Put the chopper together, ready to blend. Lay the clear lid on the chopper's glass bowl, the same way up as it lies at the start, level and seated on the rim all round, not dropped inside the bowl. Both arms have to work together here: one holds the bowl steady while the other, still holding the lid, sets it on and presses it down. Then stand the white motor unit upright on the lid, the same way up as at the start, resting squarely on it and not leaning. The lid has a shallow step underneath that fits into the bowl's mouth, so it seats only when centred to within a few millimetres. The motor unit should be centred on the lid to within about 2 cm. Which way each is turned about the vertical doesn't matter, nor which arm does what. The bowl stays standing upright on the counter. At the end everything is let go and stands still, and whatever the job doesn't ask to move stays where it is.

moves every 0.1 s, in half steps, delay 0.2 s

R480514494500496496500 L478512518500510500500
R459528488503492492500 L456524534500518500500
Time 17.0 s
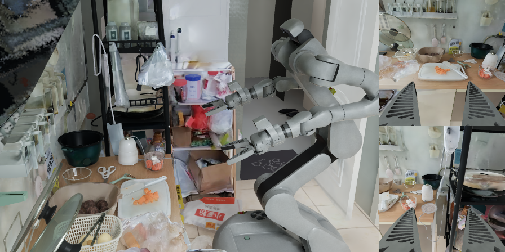C520 R523663751406533492491499600119e686617745 L538669623408537492490498599119e700613635

R445528484503490492500 L441528542500522502500
R463510488500492496500 L461514526500514502500
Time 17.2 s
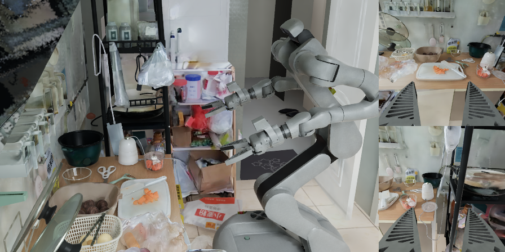C520 R521666750407536491490499599119e684621746 L536670625408538496494498600119e698616633

R463514488502492496500 L461514524500514502500
R457526486503492492500 L452524535500520500500
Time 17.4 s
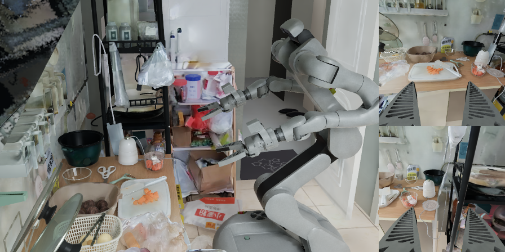C520 R517668749408538488487498599119e679629749 L531673629407537502501498600119e694623630

R447530485503490490500 L442528540498522502500
R463516490502494496500 L459514524498514502500
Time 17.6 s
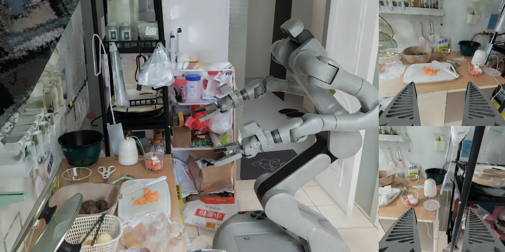C520 R513671748410541486484498599119e675635751 L527675632408537507506497600119e691627627

R463516490502494496500 L461514526500514502500
R457528486503490492500 L452524537500520500500
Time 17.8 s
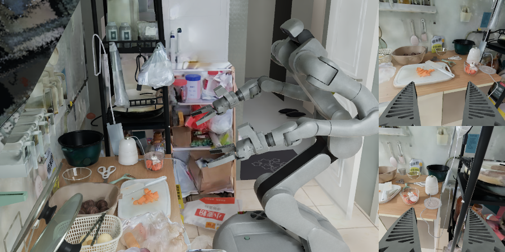C520 R509673747411544484481498598119e668642753 L523677635408537513513498599119e686633623

R447530483503488490500 L443528543500522502500
R465516490500494496500 L461512526500514502500
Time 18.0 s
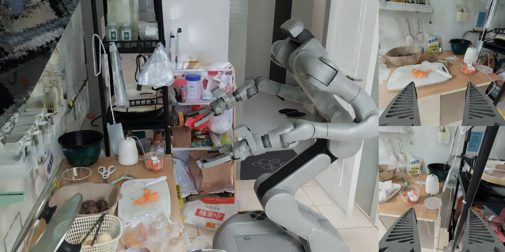C520 R506676746413546482479497598119e662647755 L519680638409537518519498598119e682636620

R465516492500494496500 L461512526500514502500
R459528486503492492500e427534529 L452522537500520502500
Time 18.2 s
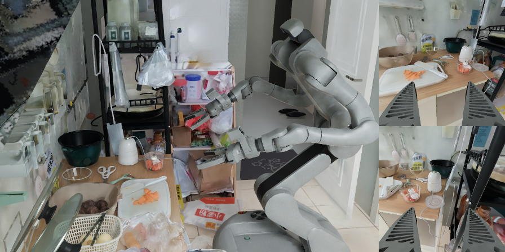C520 R502679744415549480475497597119e655652758 L515682642410537524525498597119e676641616

R447532487505490490500 L441526544500522502500
R465516488503492494500 L459510526500514502500
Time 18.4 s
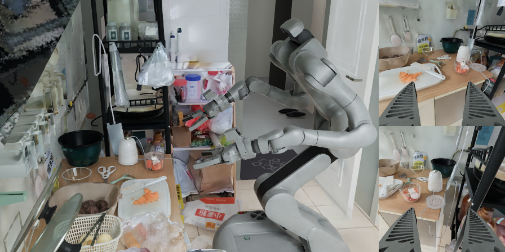C520 R499681743416550478473498596119e650655759 L511684645412537529530498595119e672643614

R465516486500492496500 L459510526498514502500
R460530482501492492500 L454522538498520500500
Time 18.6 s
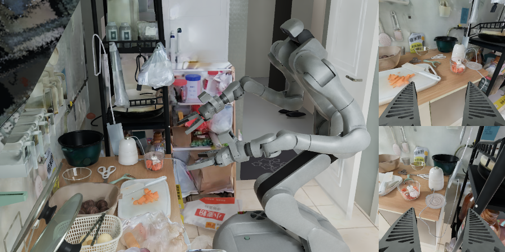C520 R494684742419553476470497595119e642658762 L506687649414537535537498593119e665647610

R452536481503490490500 L443526543500522502500
R467518487503492494500 L460512522500514502500
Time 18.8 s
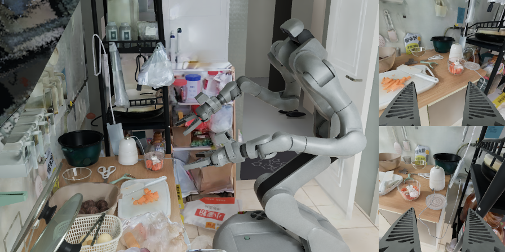C520 R491687741420555475468497595119e637659764 L503689652416537539542498591119e660649608

R467518487503492494500 L459508524500514502500
R462530480503490492500 L452518537500520502500
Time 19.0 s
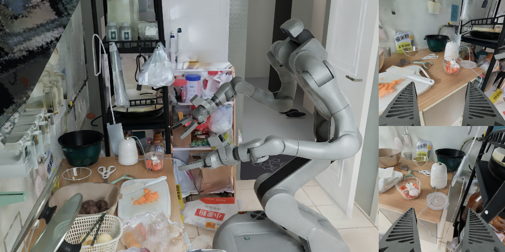C520 R487690740423558473465497594119e630661765 L499692656419537545548498588119e653651605

R452534481503490490500 L441522542500522504500
R469518489503494494500 L458508522498512504500
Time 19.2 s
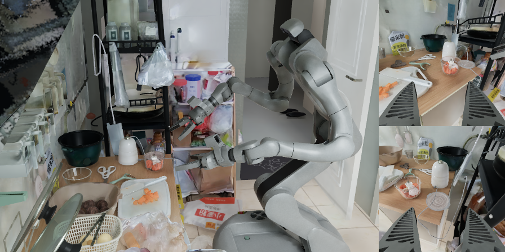C520 R484693738425560471462498593119e624661767 L496694659421537550553498585119e647652604

R469518489503494494500 L459508524498512502500
R464532480501490492500 L454520540500520502500
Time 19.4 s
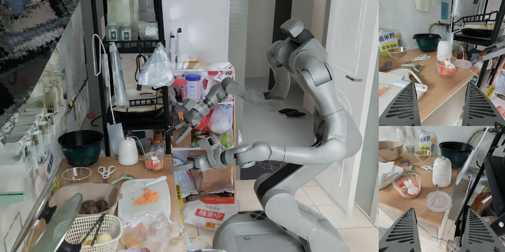C520 R480696737428562470460498591119e618662768 L491696663425536555558498581119e639653602

R456532481503490492500 L446518537500520502500
R467518489502494496500 L456506520498512504500
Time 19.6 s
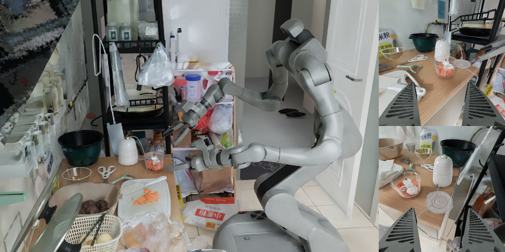C520 R477699735430564468457498590119e613662769 L488698667428536559563498578119e633654601

R473512489502496496500 L464504519498510504500
R477516488500494496500e462492516 L472508523498512502500
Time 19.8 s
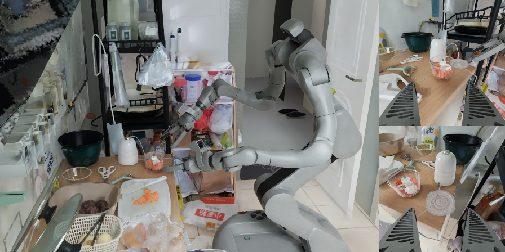C520 R474702733433566467455499589119e608661770 L484700671432536563567498574119e626654601

R477516490500494496500e464490519 L472506519498510502500
R478512496 L474504516500508502500
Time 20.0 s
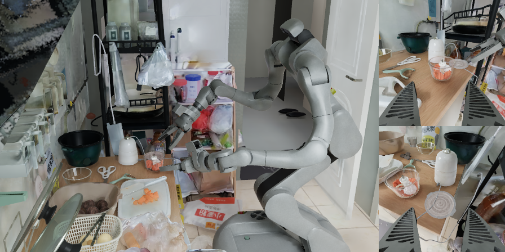C520 R472703732435568466453499588119e604661771 L481702673434536566570499571119e621654601

R482508494502498498500 L479504514500508502500
R489508493 L483502512500506502500
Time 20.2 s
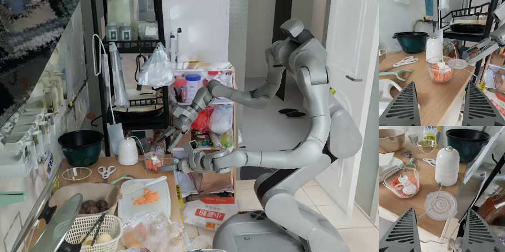C520 R470705731436568465452500587119e601660772 L479703675436536568573499569119e617654601

R490506497500498498500 L485500509
R492508497e483494508 L489500509500504500500
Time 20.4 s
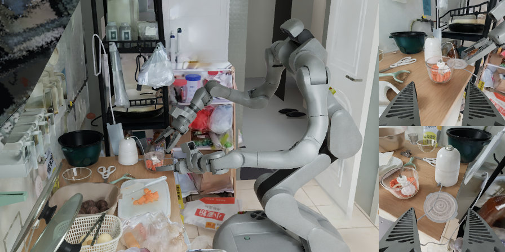C520 R468706731437569465451500587119e599660772 L478703676438536570574499567119e614654601

R492504495500498498500 L491500509
R492504497 L489500509500504502500
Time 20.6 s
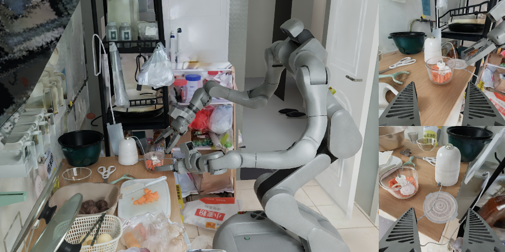C520 R467707730437569464451500587119e598659772 L477704677438536570575499566119e612653601

R492506495502498498500 L491502511
R497506494 L491500507
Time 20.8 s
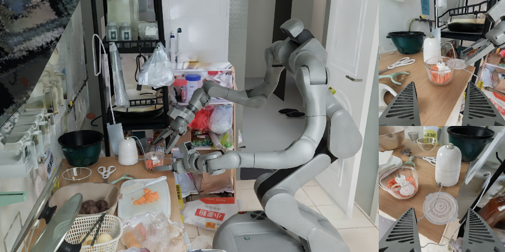C520 R467707730438570464450500587119e597659773 L476704678439536571576499565119e610653602

L494498503
L496498502
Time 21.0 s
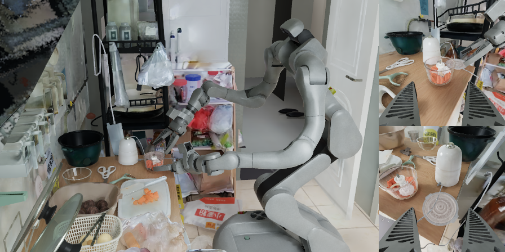C520 R466708730438570464450500586119e596659773 L475704678440536571576499565119e609653602

L498498502
hold
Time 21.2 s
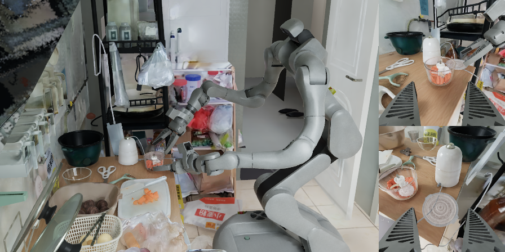C520 R466708729438570464450500586119e595659773 L475704678440536571576500565119e609653602

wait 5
R489514493 L482512522
R475528485 L466522543
R471524485 L453520550
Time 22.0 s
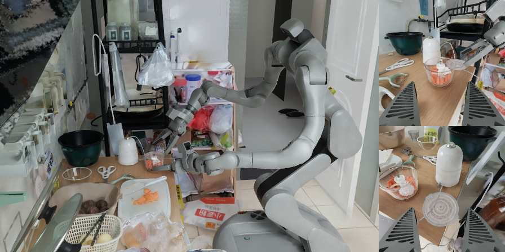C520 R466709729439571464449500586119e595659773 L474705680440536572577500564119e608653603

R473516487 L451518549
R481512490 L460512536
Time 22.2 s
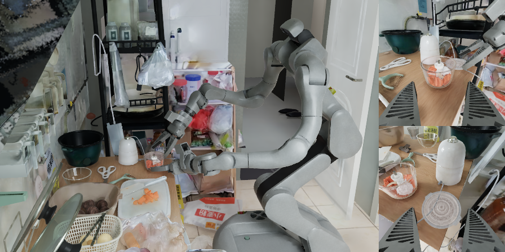C520 R464712728439571464449500586119e594659772 L471708684440536572577500564119e604654606

R485508492 L469504525
R488502497 L480502514
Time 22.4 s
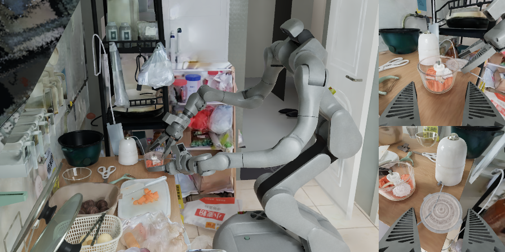C520 R462714727439571464449500586119e592659770 L467710689440536572577500564119e599654609

R492500497 L489502509
R494498497500500502495 L494500503500502500495
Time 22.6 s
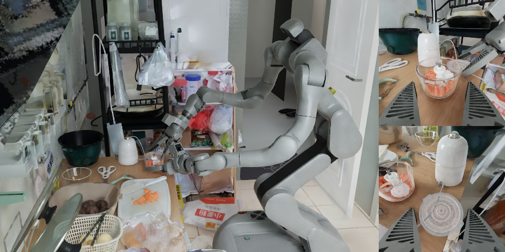C520 R461715726439571464449500586119e592659770 L465711691440536572577500564119e596653610

R496498498500500500495 L496500500500502500495
R498498500500500500492 L496498500500500500492
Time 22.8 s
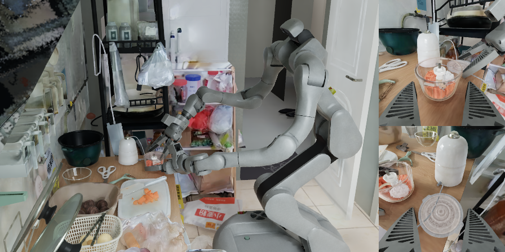C520 R460715726439571464449500586118e591659770 L464711692440536572577500564118e595653611

R498498500500500500492 L500500500500498500492
R500498500498500500492 L500500500500500500492
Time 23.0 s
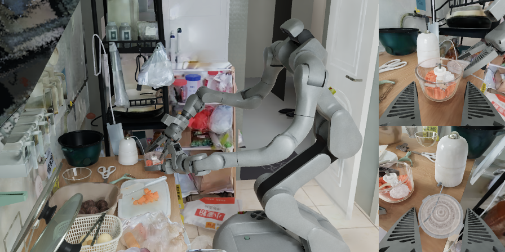C520 R460715726439571464449500586112e591659770 L464711692441536572577500564113e594653611

R500498500498500500492 L502502500500500500492
R500498500500500500492 L502504498500500500492
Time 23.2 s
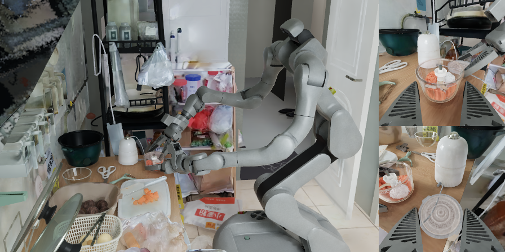C520 R460715726439571464449500586105e591659770 L463711692440535572577500564106e594653611

R500500500500500500492 L500500498500500500492
R500500500500500500495 L500502498500500500492
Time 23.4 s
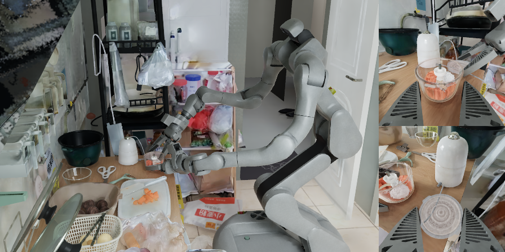C520 R460715726439571464449500586103e591659770 L464711692441535572577500564100e594653611

R500500500500500500495 L500502498500500500492
R500500500500500500506 L500500498500500500492
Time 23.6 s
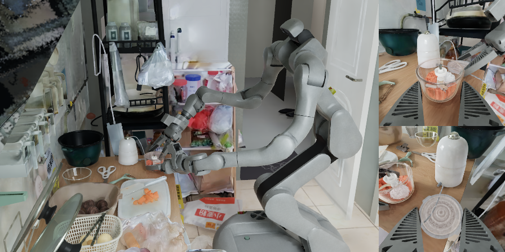C520 R460715726439571464449500586102e591659770 L463711692440535572577500564094e594653611

L500500500500500500492
L500500500500500500495
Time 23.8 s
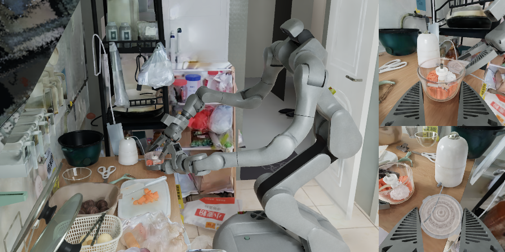C520 R460715726439571464449500586102e591659770 L464711692440535572577500564089e594653611

L500500500500500500495
R500488500 L500500500500500500506
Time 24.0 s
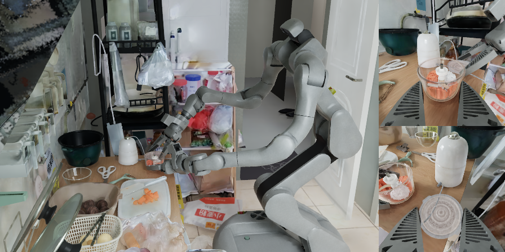C520 R460715726439571464449500586102e591659770 L464711692440535572577500564089e594653611

R500476500 L500502500
R498450502
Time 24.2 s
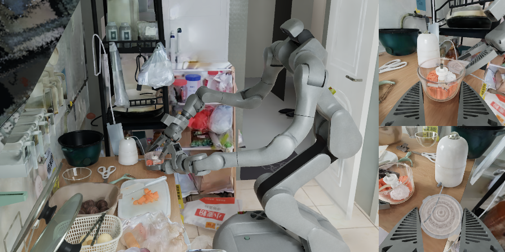C520 R460715726439571464449500586102e591658770 L464711692440535572577500564089e594653611

R498438500
R498440498
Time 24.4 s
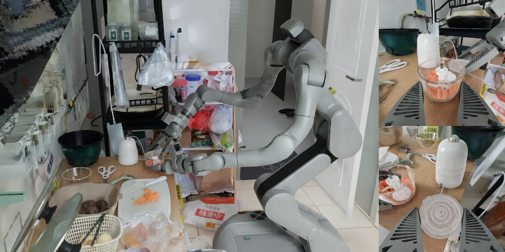C520 R461712726440571464449500586102e590658770 L464711692440535572577500564089e594653611

R500464498
R500470500e493494513
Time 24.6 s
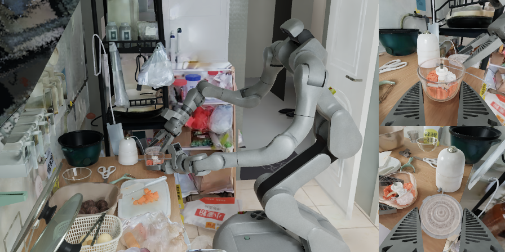C520 R461706726440571464449500586102e589658770 L464711692440535572577500564089e594653611

R502470498e492492515
R500470502
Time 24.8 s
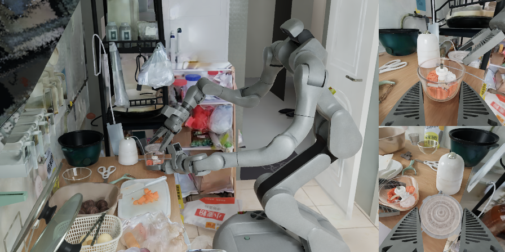C520 R461703725440571464449501586102e588657771 L464711692440535572577500564089e594653611

R500474502
R500478500
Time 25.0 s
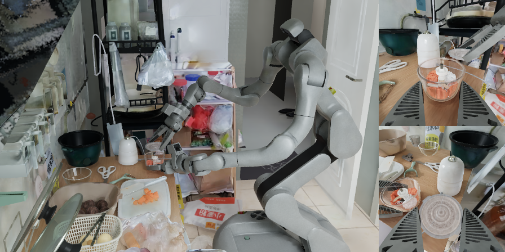C520 R461701725440571464449500586102e587656772 L464711692440535572577500564089e594653611

R500482500
R500484500
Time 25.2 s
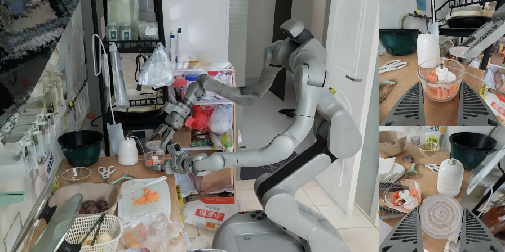C520 R462699725440571464449500586102e586656772 L464711692440535572577500564089e594653611

R498486500
R498486498e495494514
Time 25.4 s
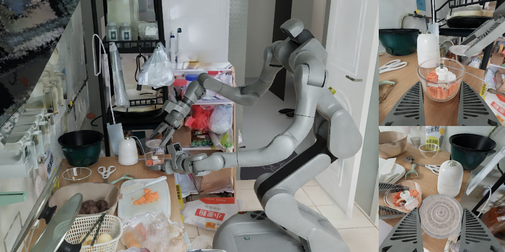C520 R462697725440571464449500586102e586656772 L464711692440535572577500564089e594653611

R500484498e494492516
R498488504
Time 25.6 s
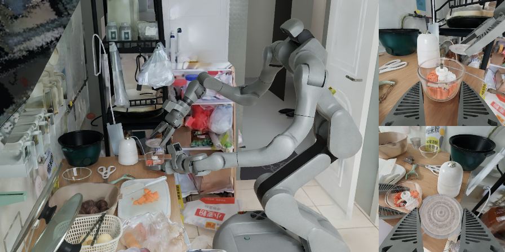C520 R462696725440571464449501586102e585656772 L464711692440535572577500564089e594653611

R500494500
hold
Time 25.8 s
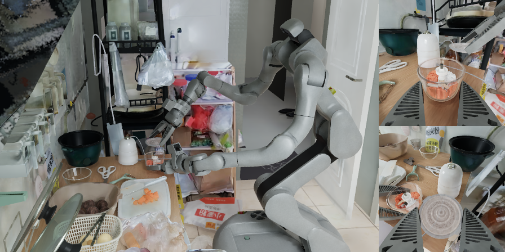C520 R462695725439571464449500586102e585655774 L464711692440535572577500564089e594653611

hold
hold
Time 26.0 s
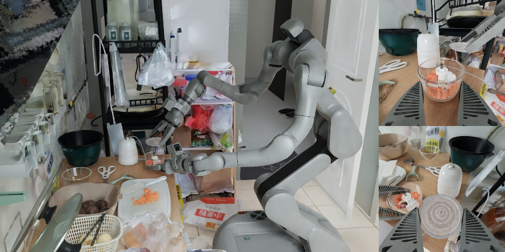C520 R462695725439571464449500586102e584655774 L464711692440535572577500564089e594653611

R501494470
R502488440502500496500
R505486434
R498486441502500496500
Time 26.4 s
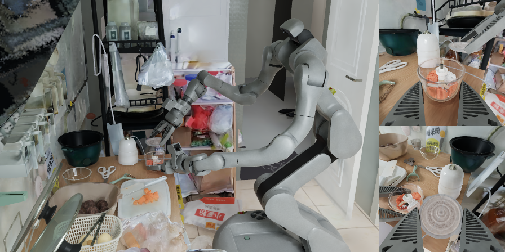C520 R462694721440572465449500586102e583655772 L464711692440535572577500564089e594653611

R500494436505500494500e452478495
R495492449
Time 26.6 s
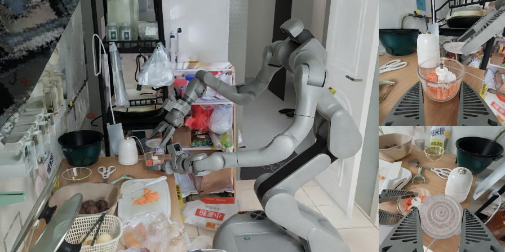C520 R463693714441573465449501586102e579654770 L464711692440535572577500564089e594653611

R489492449504502498500
R500502436e467490467
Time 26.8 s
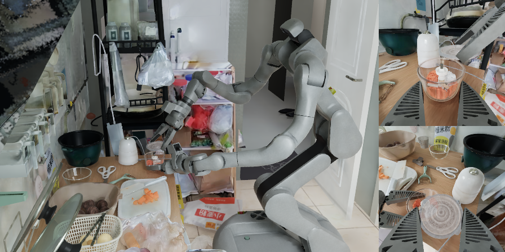C520 R464693708443575466449500586102e575652769 L464711692440535572577500564089e594653611

R498500441502500496500
R495498465
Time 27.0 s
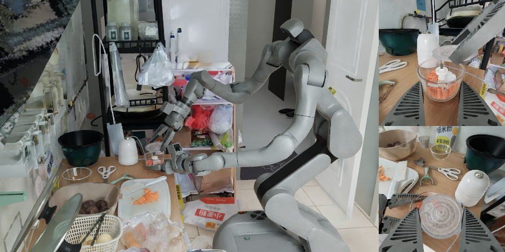C520 R464693702444576467449500586102e572651766 L464711692440535572577500564089e594653611

R499504470
R503514472e493492511
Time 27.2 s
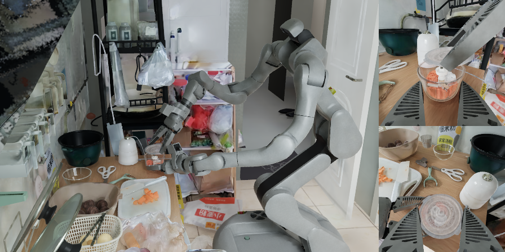C520 R464693697444576468450500586102e570651763 L464711692440535572577500564089e594653611

R500510482e491490525
R489506505
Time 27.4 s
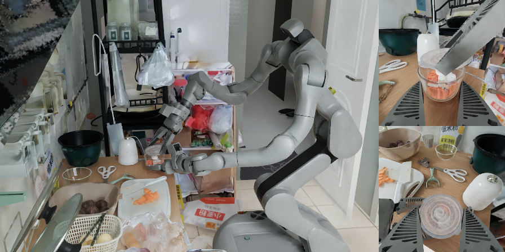C520 R464694694445577467449500586102e569650762 L464711692440535572577500564089e594653611

R491512507
R498516502
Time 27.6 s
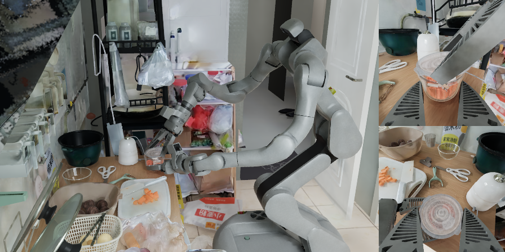C520 R464695693445577467449500586102e568650764 L464711692440535572577500564089e594653611

R498514502498500502500e498488538
R498514500498500504500e503488549
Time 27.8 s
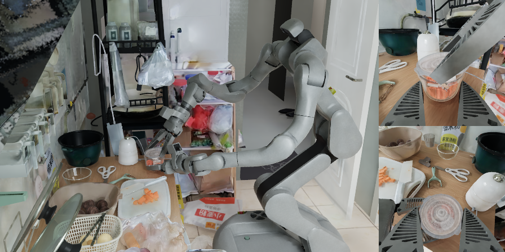C520 R464696693444576467449500586102e568649765 L464711692440535572577500564089e594653611

R493508505497502506500
R498510502497500508500
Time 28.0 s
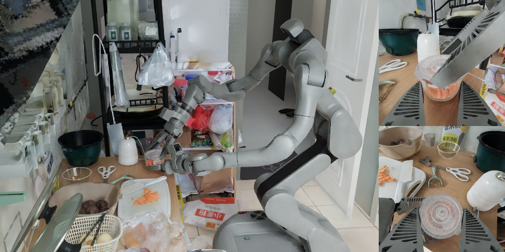C520 R464698692444576467449500586102e569649768 L463711692440535572577500564089e594653611

R500512500495500508500
R506514501495500506500
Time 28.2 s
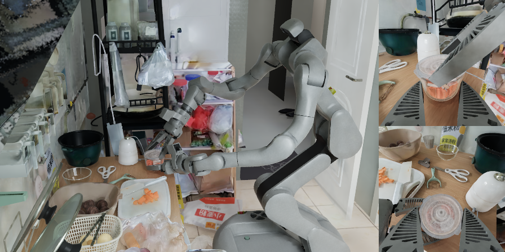C520 R463698693442574466449500586102e570648771 L463711692440535572577500564089e594653611

R508514501e518500524
R510512501500500502500e510498519
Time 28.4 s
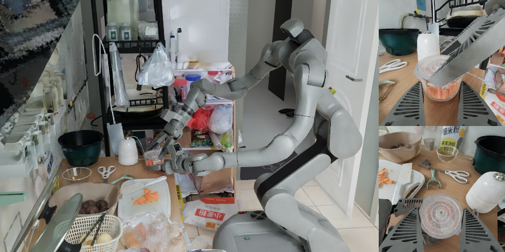C520 R463698693440572465449500586102e572649774 L463711692440535572577500564089e594653611

R508512501
R508512501
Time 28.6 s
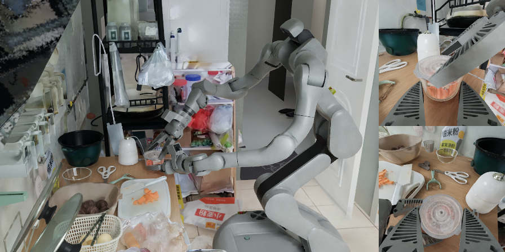C520 R463698693439570464450500586102e573649775 L463711692440535572577500564089e594653611

R508512501
R508512501
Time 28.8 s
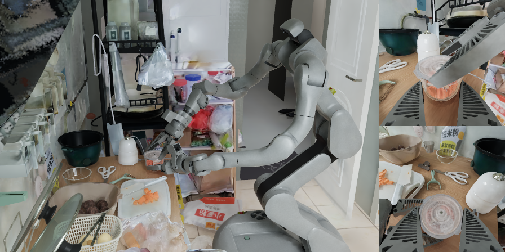C520 R463698693438570464450500586102e573648776 L463711692440535572577500564089e594653611

R508512501
R508512501
R508512501
R508512501
R508508501500498498519 L500502500500500500532
R508506501500498498519 L500502500500500500532
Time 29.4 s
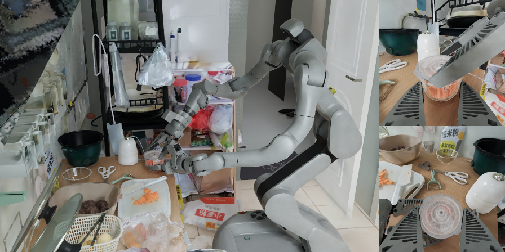C520 R463698693438570464450500586102e573648776 L463711692440535572577500564088e594653611

R510492501500500498512 L504494496500500500519
R508478499 L509490491
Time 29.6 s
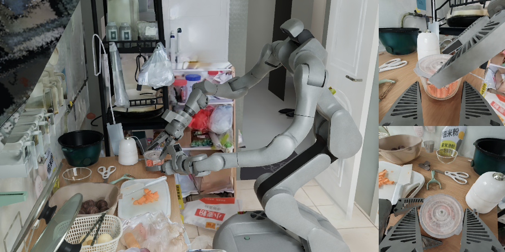C520 R463699693438570464449500586113e573648776 L464712692440536572577500564108e594653611

R498464516498506504500 L525480468
R493454533497510508500 L537472449
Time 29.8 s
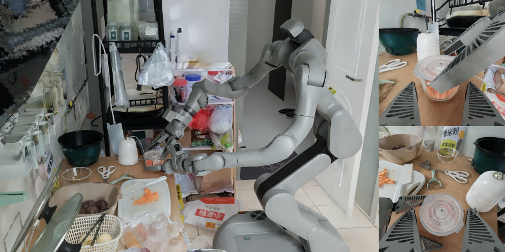C520 R464698693439571464449500586119e573648777 L464711692441536572577500563118e595653611

R497472530497508506500 L532482459
R490480537497508506500 L534484463
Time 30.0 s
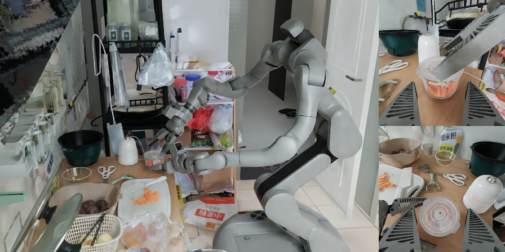C520 R463693695437569465452500588119e573648777 L466708689441535572577500563118e598653609

R481476552495510508500 L538472458
R478476556497512508500 L539472456
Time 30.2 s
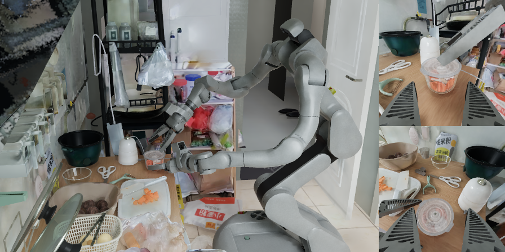C520 R462690698434567466454499589119e575648779 L469706685441535572577500564118e602653606

R474486558497512506500 L536478463
R468490557497510506500 L529480467
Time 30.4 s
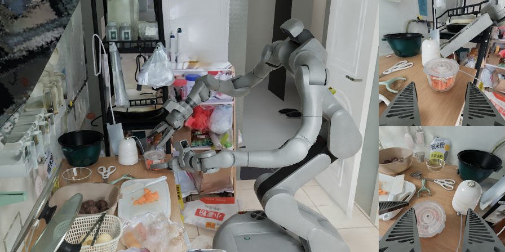C520 R460687704431565468458500591119e577648782 L473703681440535572577500564118e606653603

R468494555497510506500 L527484471
R478500538498508504500 L518490480
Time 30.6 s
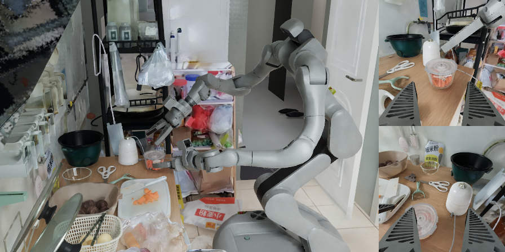C520 R457685709428563470461500592119e578647784 L476700677440535572577500564118e610653601

R478504524498506504500 L509496491
R474504521500506504500 L504498496
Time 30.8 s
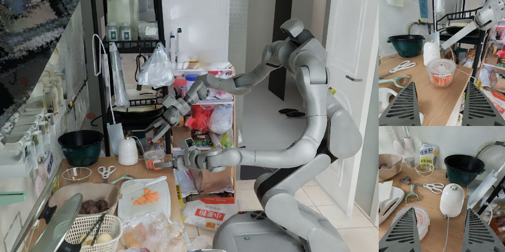C520 R454684714426561471464500593119e579647786 L478699675441536572577500564118e612652599

R474504519500506504500
R479504512
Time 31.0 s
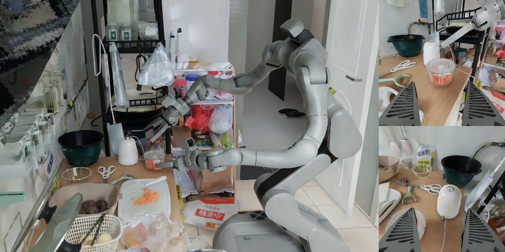C520 R452684716425560473466500594119e580647786 L478699674441536572577500564118e613652599

R483504508498502502500 L500498496
R485502507 L500498496
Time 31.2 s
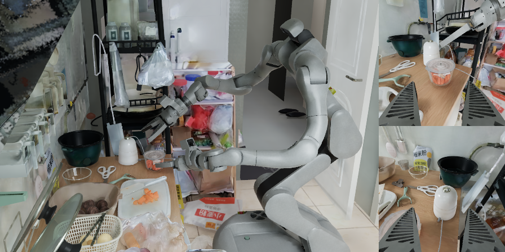C520 R450685718424559474467500594119e579647786 L478699675441536572577500563118e613652599

R487504507500502502500
R487502507e503508490
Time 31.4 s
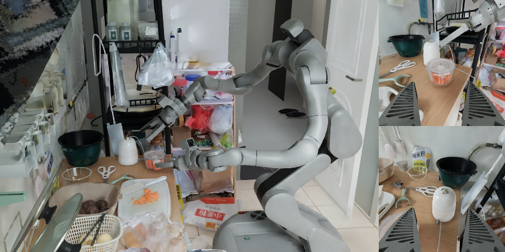C520 R448685718423559474468500595119e579647786 L478699674441536572577500564118e613652599

R490502503500502502500
R493504505
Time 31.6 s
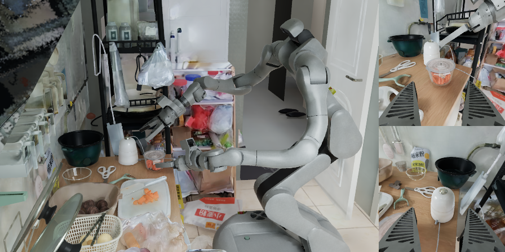C520 R447685719423558474468500595119e579647786 L479699674441536572577500564118e613652599

R493506505498502500500
R493504505
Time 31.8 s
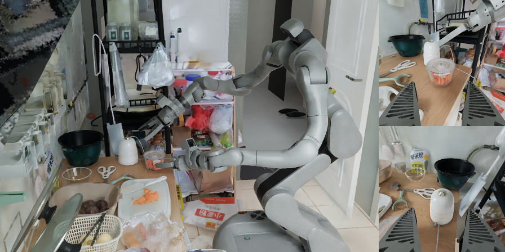C520 R446685719422558475469500595119e579648785 L479698674441536572577500564118e613652599

R496500504
hold
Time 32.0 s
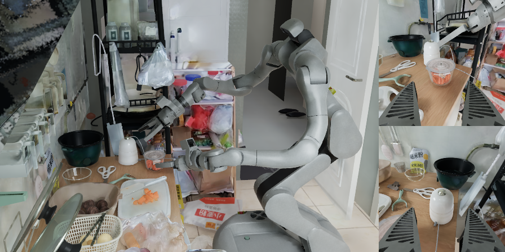C520 R446685720422558475469500595119e579648784 L479698674441536572577500564118e613652599

hold
R497504494500504502500
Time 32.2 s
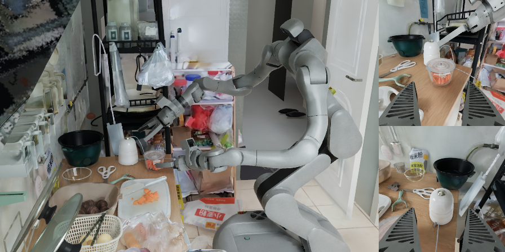C520 R445685720422558475469501595119e579648784 L479698674441536572577500564118e613652599

R493508487500508502500
R482524482500510500490
R463530484500510498490
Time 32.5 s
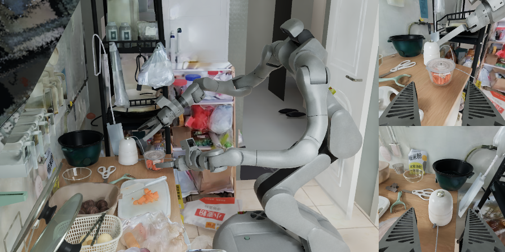C520 R445685719421557476471500596119e579648783 L479698674441536572577500564118e613652599

R453528487500510500494
R451524489500510502500
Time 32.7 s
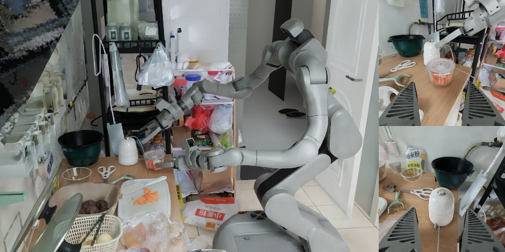C520 R443688718421558479475500597111e578650779 L479698674441536572577500564118e613652599

R453526487
R453526487
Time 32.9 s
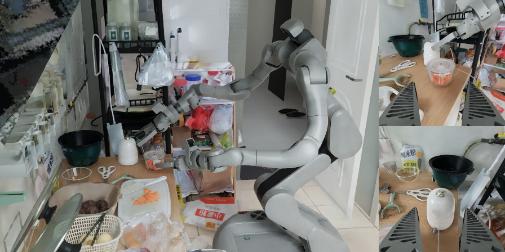C520 R438692717420558482478500598108e575650775 L479698674441536572577500564118e613652599

R459520490
R465516492
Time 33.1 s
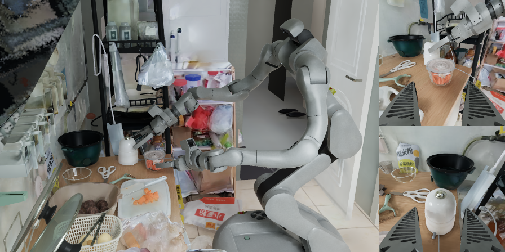C520 R434695716420558483480500598108e573650771 L479698674441536572577500564118e613652599

R475512493
R482506494
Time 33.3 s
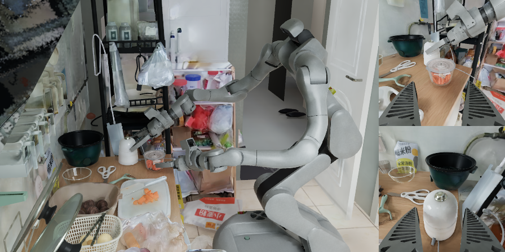C520 R430697715420558483480500598108e571650769 L479698674441536572577500564118e613652599

R492502495500500500490
R496500498500500500490
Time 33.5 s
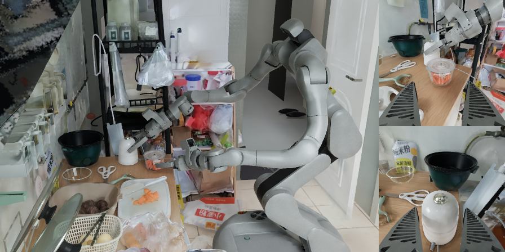C520 R428698715420557484480500598108e570649768 L479698674441536572577500564118e613652599

R498500498500500500481
R500500498500500500481
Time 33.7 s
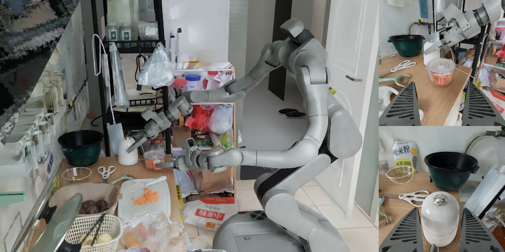C520 R427698715420557484480500598100e569649767 L479698674440536572577500564118e613652599

R500500498500500500481
R500500498500500500481
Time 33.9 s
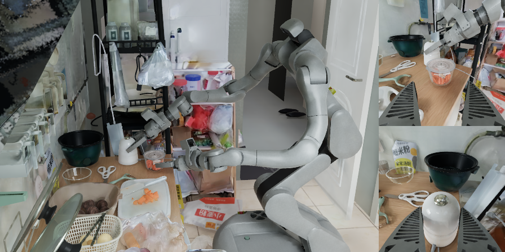C520 R427698715420557484480500598089e569649767 L479698674440536572577500564118e613652599

R500500500500500500490
R500500500500500500490
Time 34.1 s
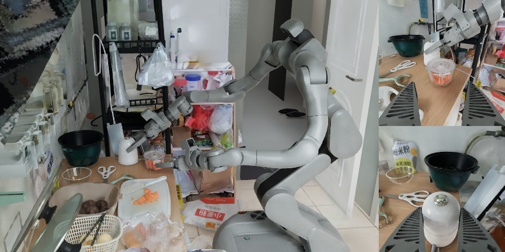C520 R427698715420557484480500598088e569649767 L479698674440536572577500564118e613652599

R500486500500500500490
R500472500
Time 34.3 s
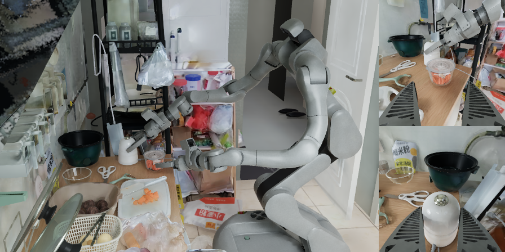C520 R427698715420557484480500598088e569649767 L479698674440536572577500564118e613652599

R498440500
R494414501
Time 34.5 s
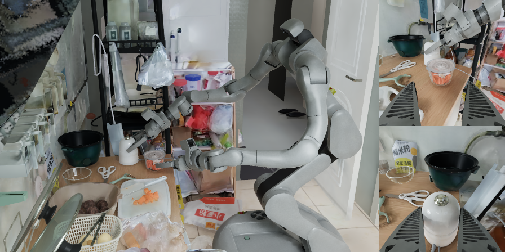C520 R428698714420558484480500598088e569649767 L479698674440536572577500564118e613652599

R498396498e481490490
R502392496e480490484
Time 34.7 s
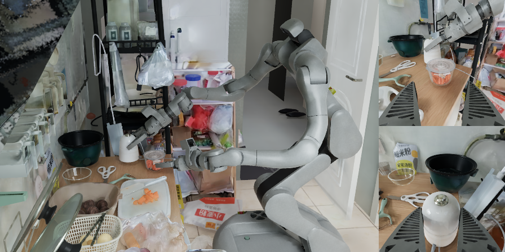C520 R428692714420558484480500598088e568648767 L479698674440536572577500564118e613652599

R505434488
R501474490
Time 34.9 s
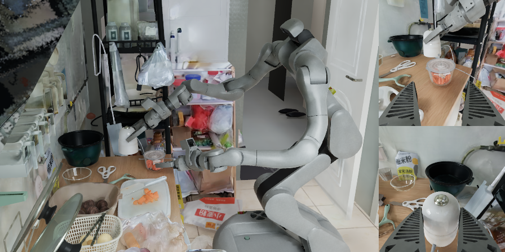C520 R428682715420558484481500598088e566647767 L479698674440536572577500564118e613652599

R498492500
R496490502
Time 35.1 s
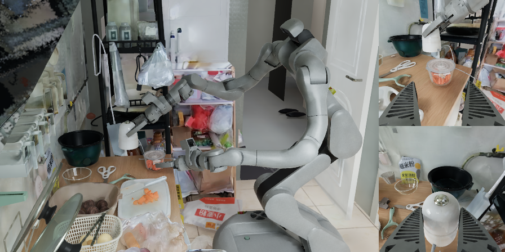C520 R429678714420558484480500598088e565647765 L479698674440536572577500564118e613652599

R496490502
R498492502
R498496500
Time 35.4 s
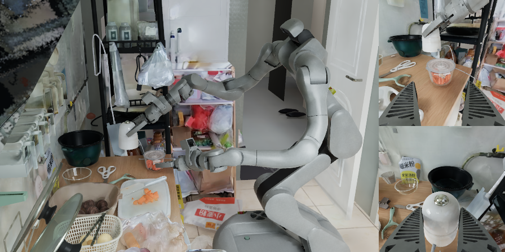C520 R429677714420558484480500598088e565647765 L479698674440536572577500564118e613652599

hold
hold
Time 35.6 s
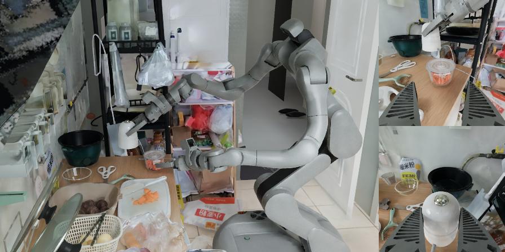C520 R428677714420558484480500598088e564646765 L479698674440536572577500564118e613652599

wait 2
R526496484500492500490
R551490469500486500490
R551494469500486500490
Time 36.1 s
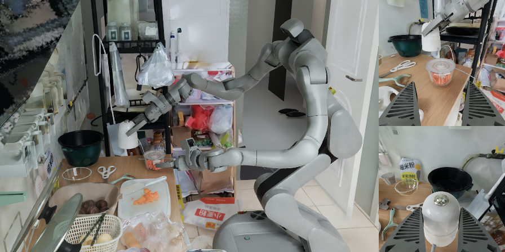C520 R429676713420557483479500598088e565647766 L479698674440536572577500564118e613652599

R553500471502486500490
R562502466500482500490
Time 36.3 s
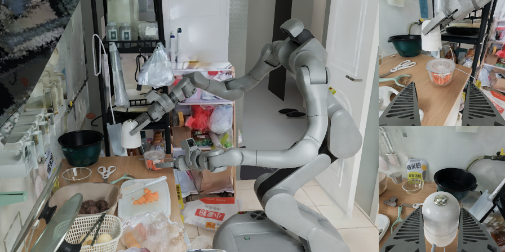C520 R434674710421557479474500597088e567647768 L479698674440536572577500564118e613652599

R556504467500484498490
R553508473502486498490
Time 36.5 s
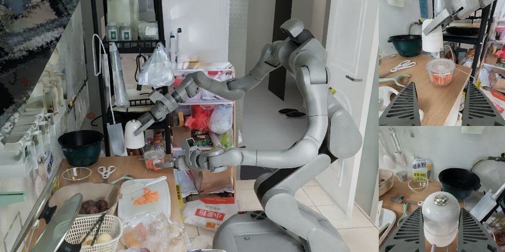C520 R439674707422557475469500595088e569648770 L479698674440536572577500564118e613652599

R560506466500484500490
R555506469500486500490
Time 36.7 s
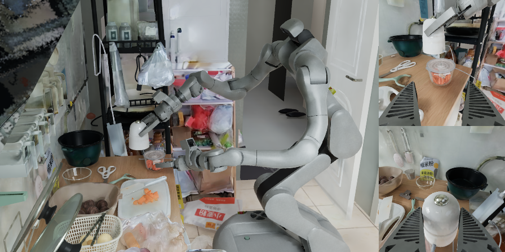C520 R444674703423557471464500593088e571649772 L479698674440536572577500564118e613652599

R549510473500488498490
R547510475500488498490
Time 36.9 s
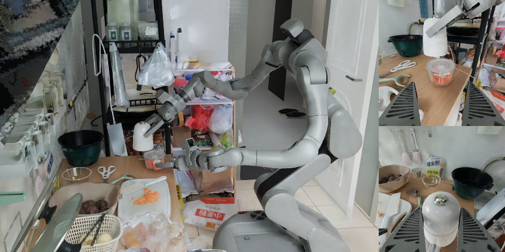C520 R449674700425557467459500591088e573649774 L479698674440536572577500564118e613652599

R545512474500488500490
R536512480500490500490
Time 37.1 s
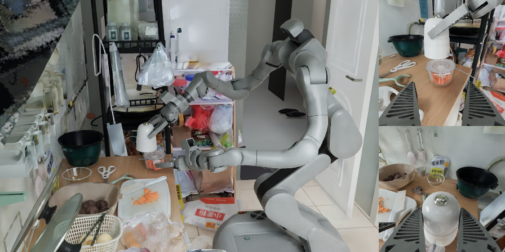C520 R454674697426557464456500590088e575650776 L479698674440536572577500564118e613652599

R523510488500494500490
R517510492
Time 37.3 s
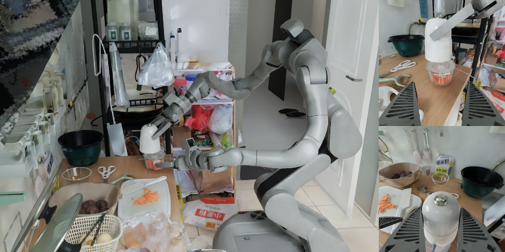C520 R457675695428557461452500588088e576650777 L479698674440536572577500564118e613652599

R517512490
R519514488
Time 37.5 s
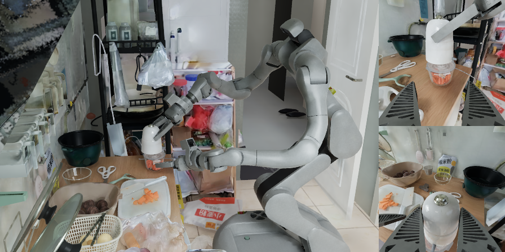C520 R459675694428557459451500587088e577650778 L479698674440536572577500564118e613652599

R515512489
R509512493
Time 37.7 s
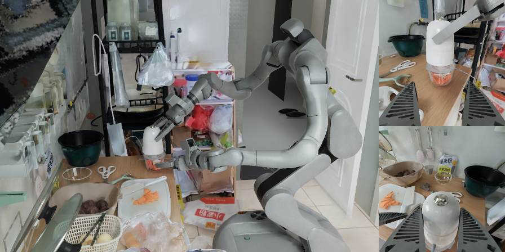C520 R461676693428557459451500587088e578650778 L479698674440536572577500564118e613652599

R504514496
R504516496
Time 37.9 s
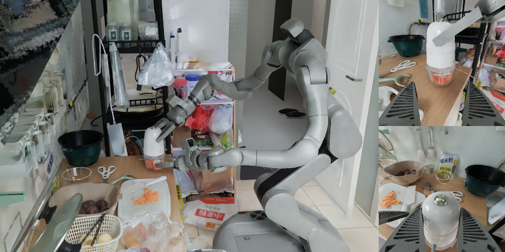C520 R462677693428557459451500587088e579651778 L479698674440536572577500564118e613652599

R504514498
R504512500
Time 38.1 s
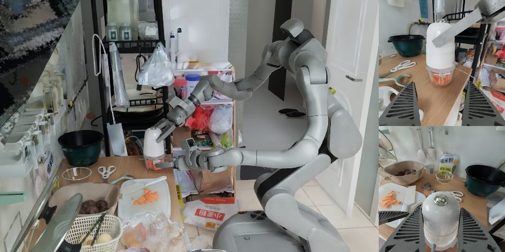C520 R462678692428557459451500587088e579651778 L479698674440536572577500564118e613652599

R504512500
R504512500
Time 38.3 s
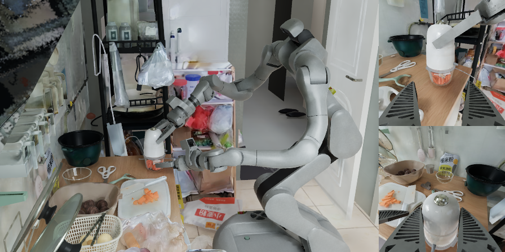C520 R462678692428557459451500587088e580651778 L479698674440536572577500564118e613652599

R504510498
R504508498
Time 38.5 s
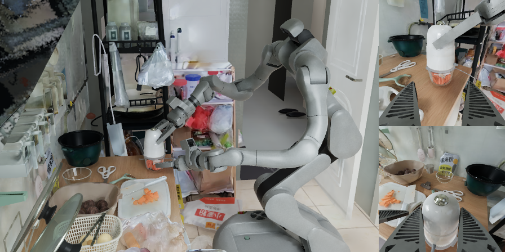C520 R462679692428557459451500587088e580651778 L479698674440536572577500564118e613652599

R504506498
R502506500
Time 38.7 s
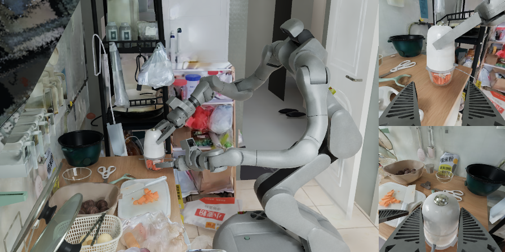C520 R462679692428557459451500587088e580651778 L479698674440536572577500564118e613652599

R502506500
R502504498
R502504498
R502504500
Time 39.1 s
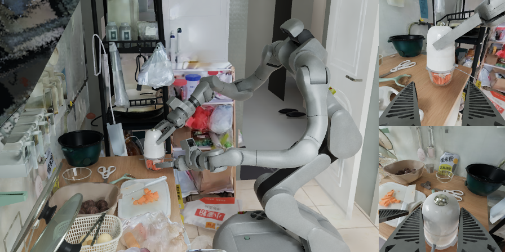C520 R462679692428557459451500587088e580651778 L479698674440536572577500564118e613652599

R502504500
R502504500
R502504500
R502504500
R502504500
hold
R502504500502500498533
R502502500502500498533
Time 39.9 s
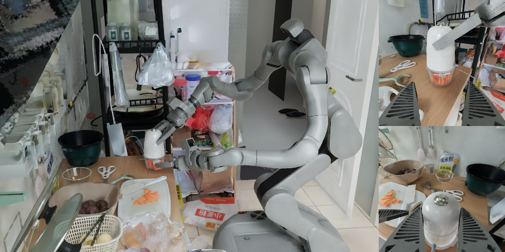C520 R462679692428556459451500587088e580651778 L479698674440536572577500564118e613652599

R500498500500500500522
R496494500
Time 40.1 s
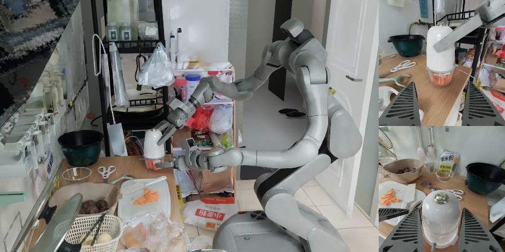C520 R462680692429557460451500587107e580651778 L479698674440536572577500564118e613652599

R496494500
R498496500
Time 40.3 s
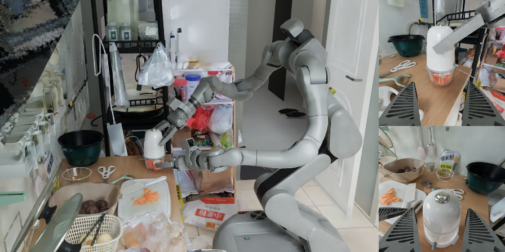C520 R462680692429557459451500587119e580651778 L479698674440536572577500564118e613652599

hold
R513486509
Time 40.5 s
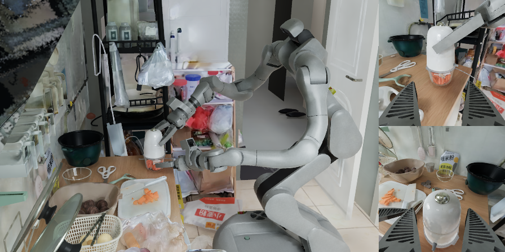C520 R462680692429557459451500587119e580651778 L479698674440536572577500564118e613652599

R528474517
R554464527
R569456537
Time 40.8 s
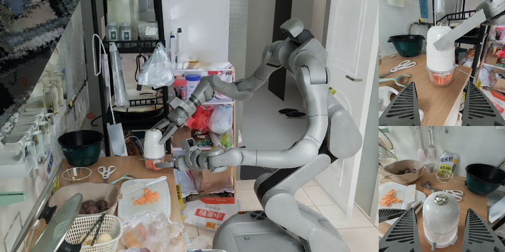C520 R463678693428557460451500587119e581651779 L479698674440536572577500564118e613652599

R573458537
R571462533
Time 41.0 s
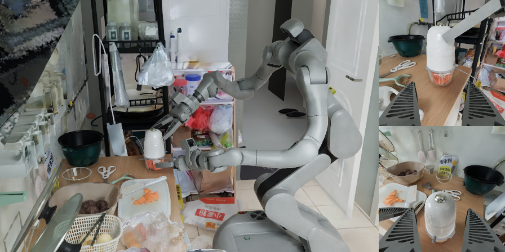C520 R468672697428556460451500587119e583651781 L479698674440536572577500564118e613652599

R544482519e517488532
R520502506e506490521
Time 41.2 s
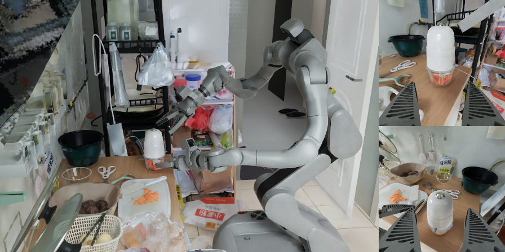C520 R475667700428556460451500587119e586651785 L479698674440536572577500564118e613652599

R504504502
R504502498
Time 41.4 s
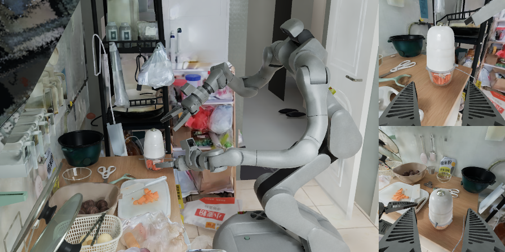C520 R478666702428557460451500587119e587650787 L479698674440536572577500564118e613652599

R502502496
R502502498
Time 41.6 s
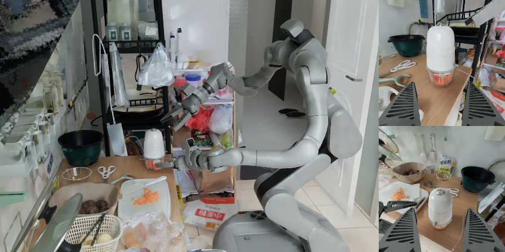C520 R479666702428557460451500587119e588649788 L479698674440536572577500564118e613652599

hold
hold
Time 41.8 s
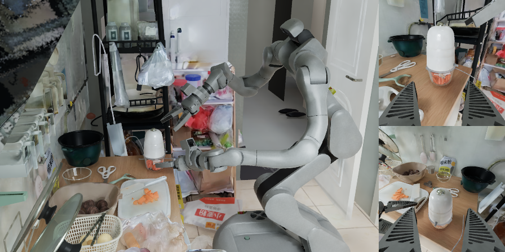C520 R479666702428557460451500587119e588649788 L479698674440536572577500564118e613652599

hold
hold
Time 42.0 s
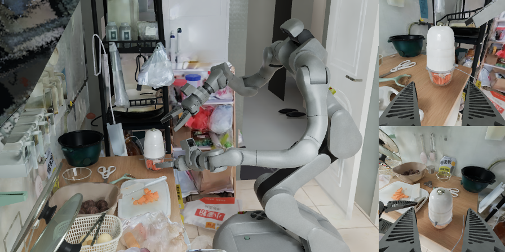C520 R479666702428557460451500587119e588649788 L479698674440536572577500564118e613652599

hold
hold
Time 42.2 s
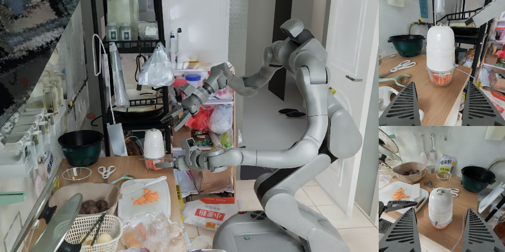C520 R479666702428557460451500587119e588649788 L479698674440536572577500564118e613652599

hold
hold
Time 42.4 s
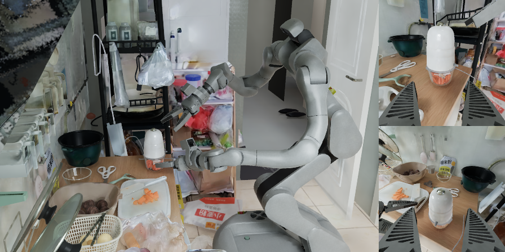C520 R479666702429557460451500587119e588649788 L479698674440536572577500564118e613652599

hold
hold
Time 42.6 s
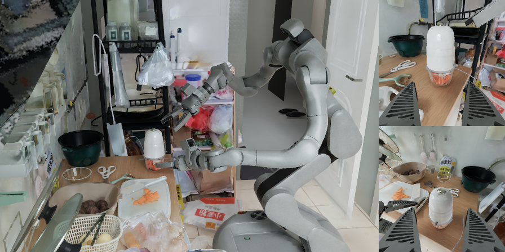C520 R479666702429557460451500587119e588649788 L479698674440536572577500564118e613652599

done
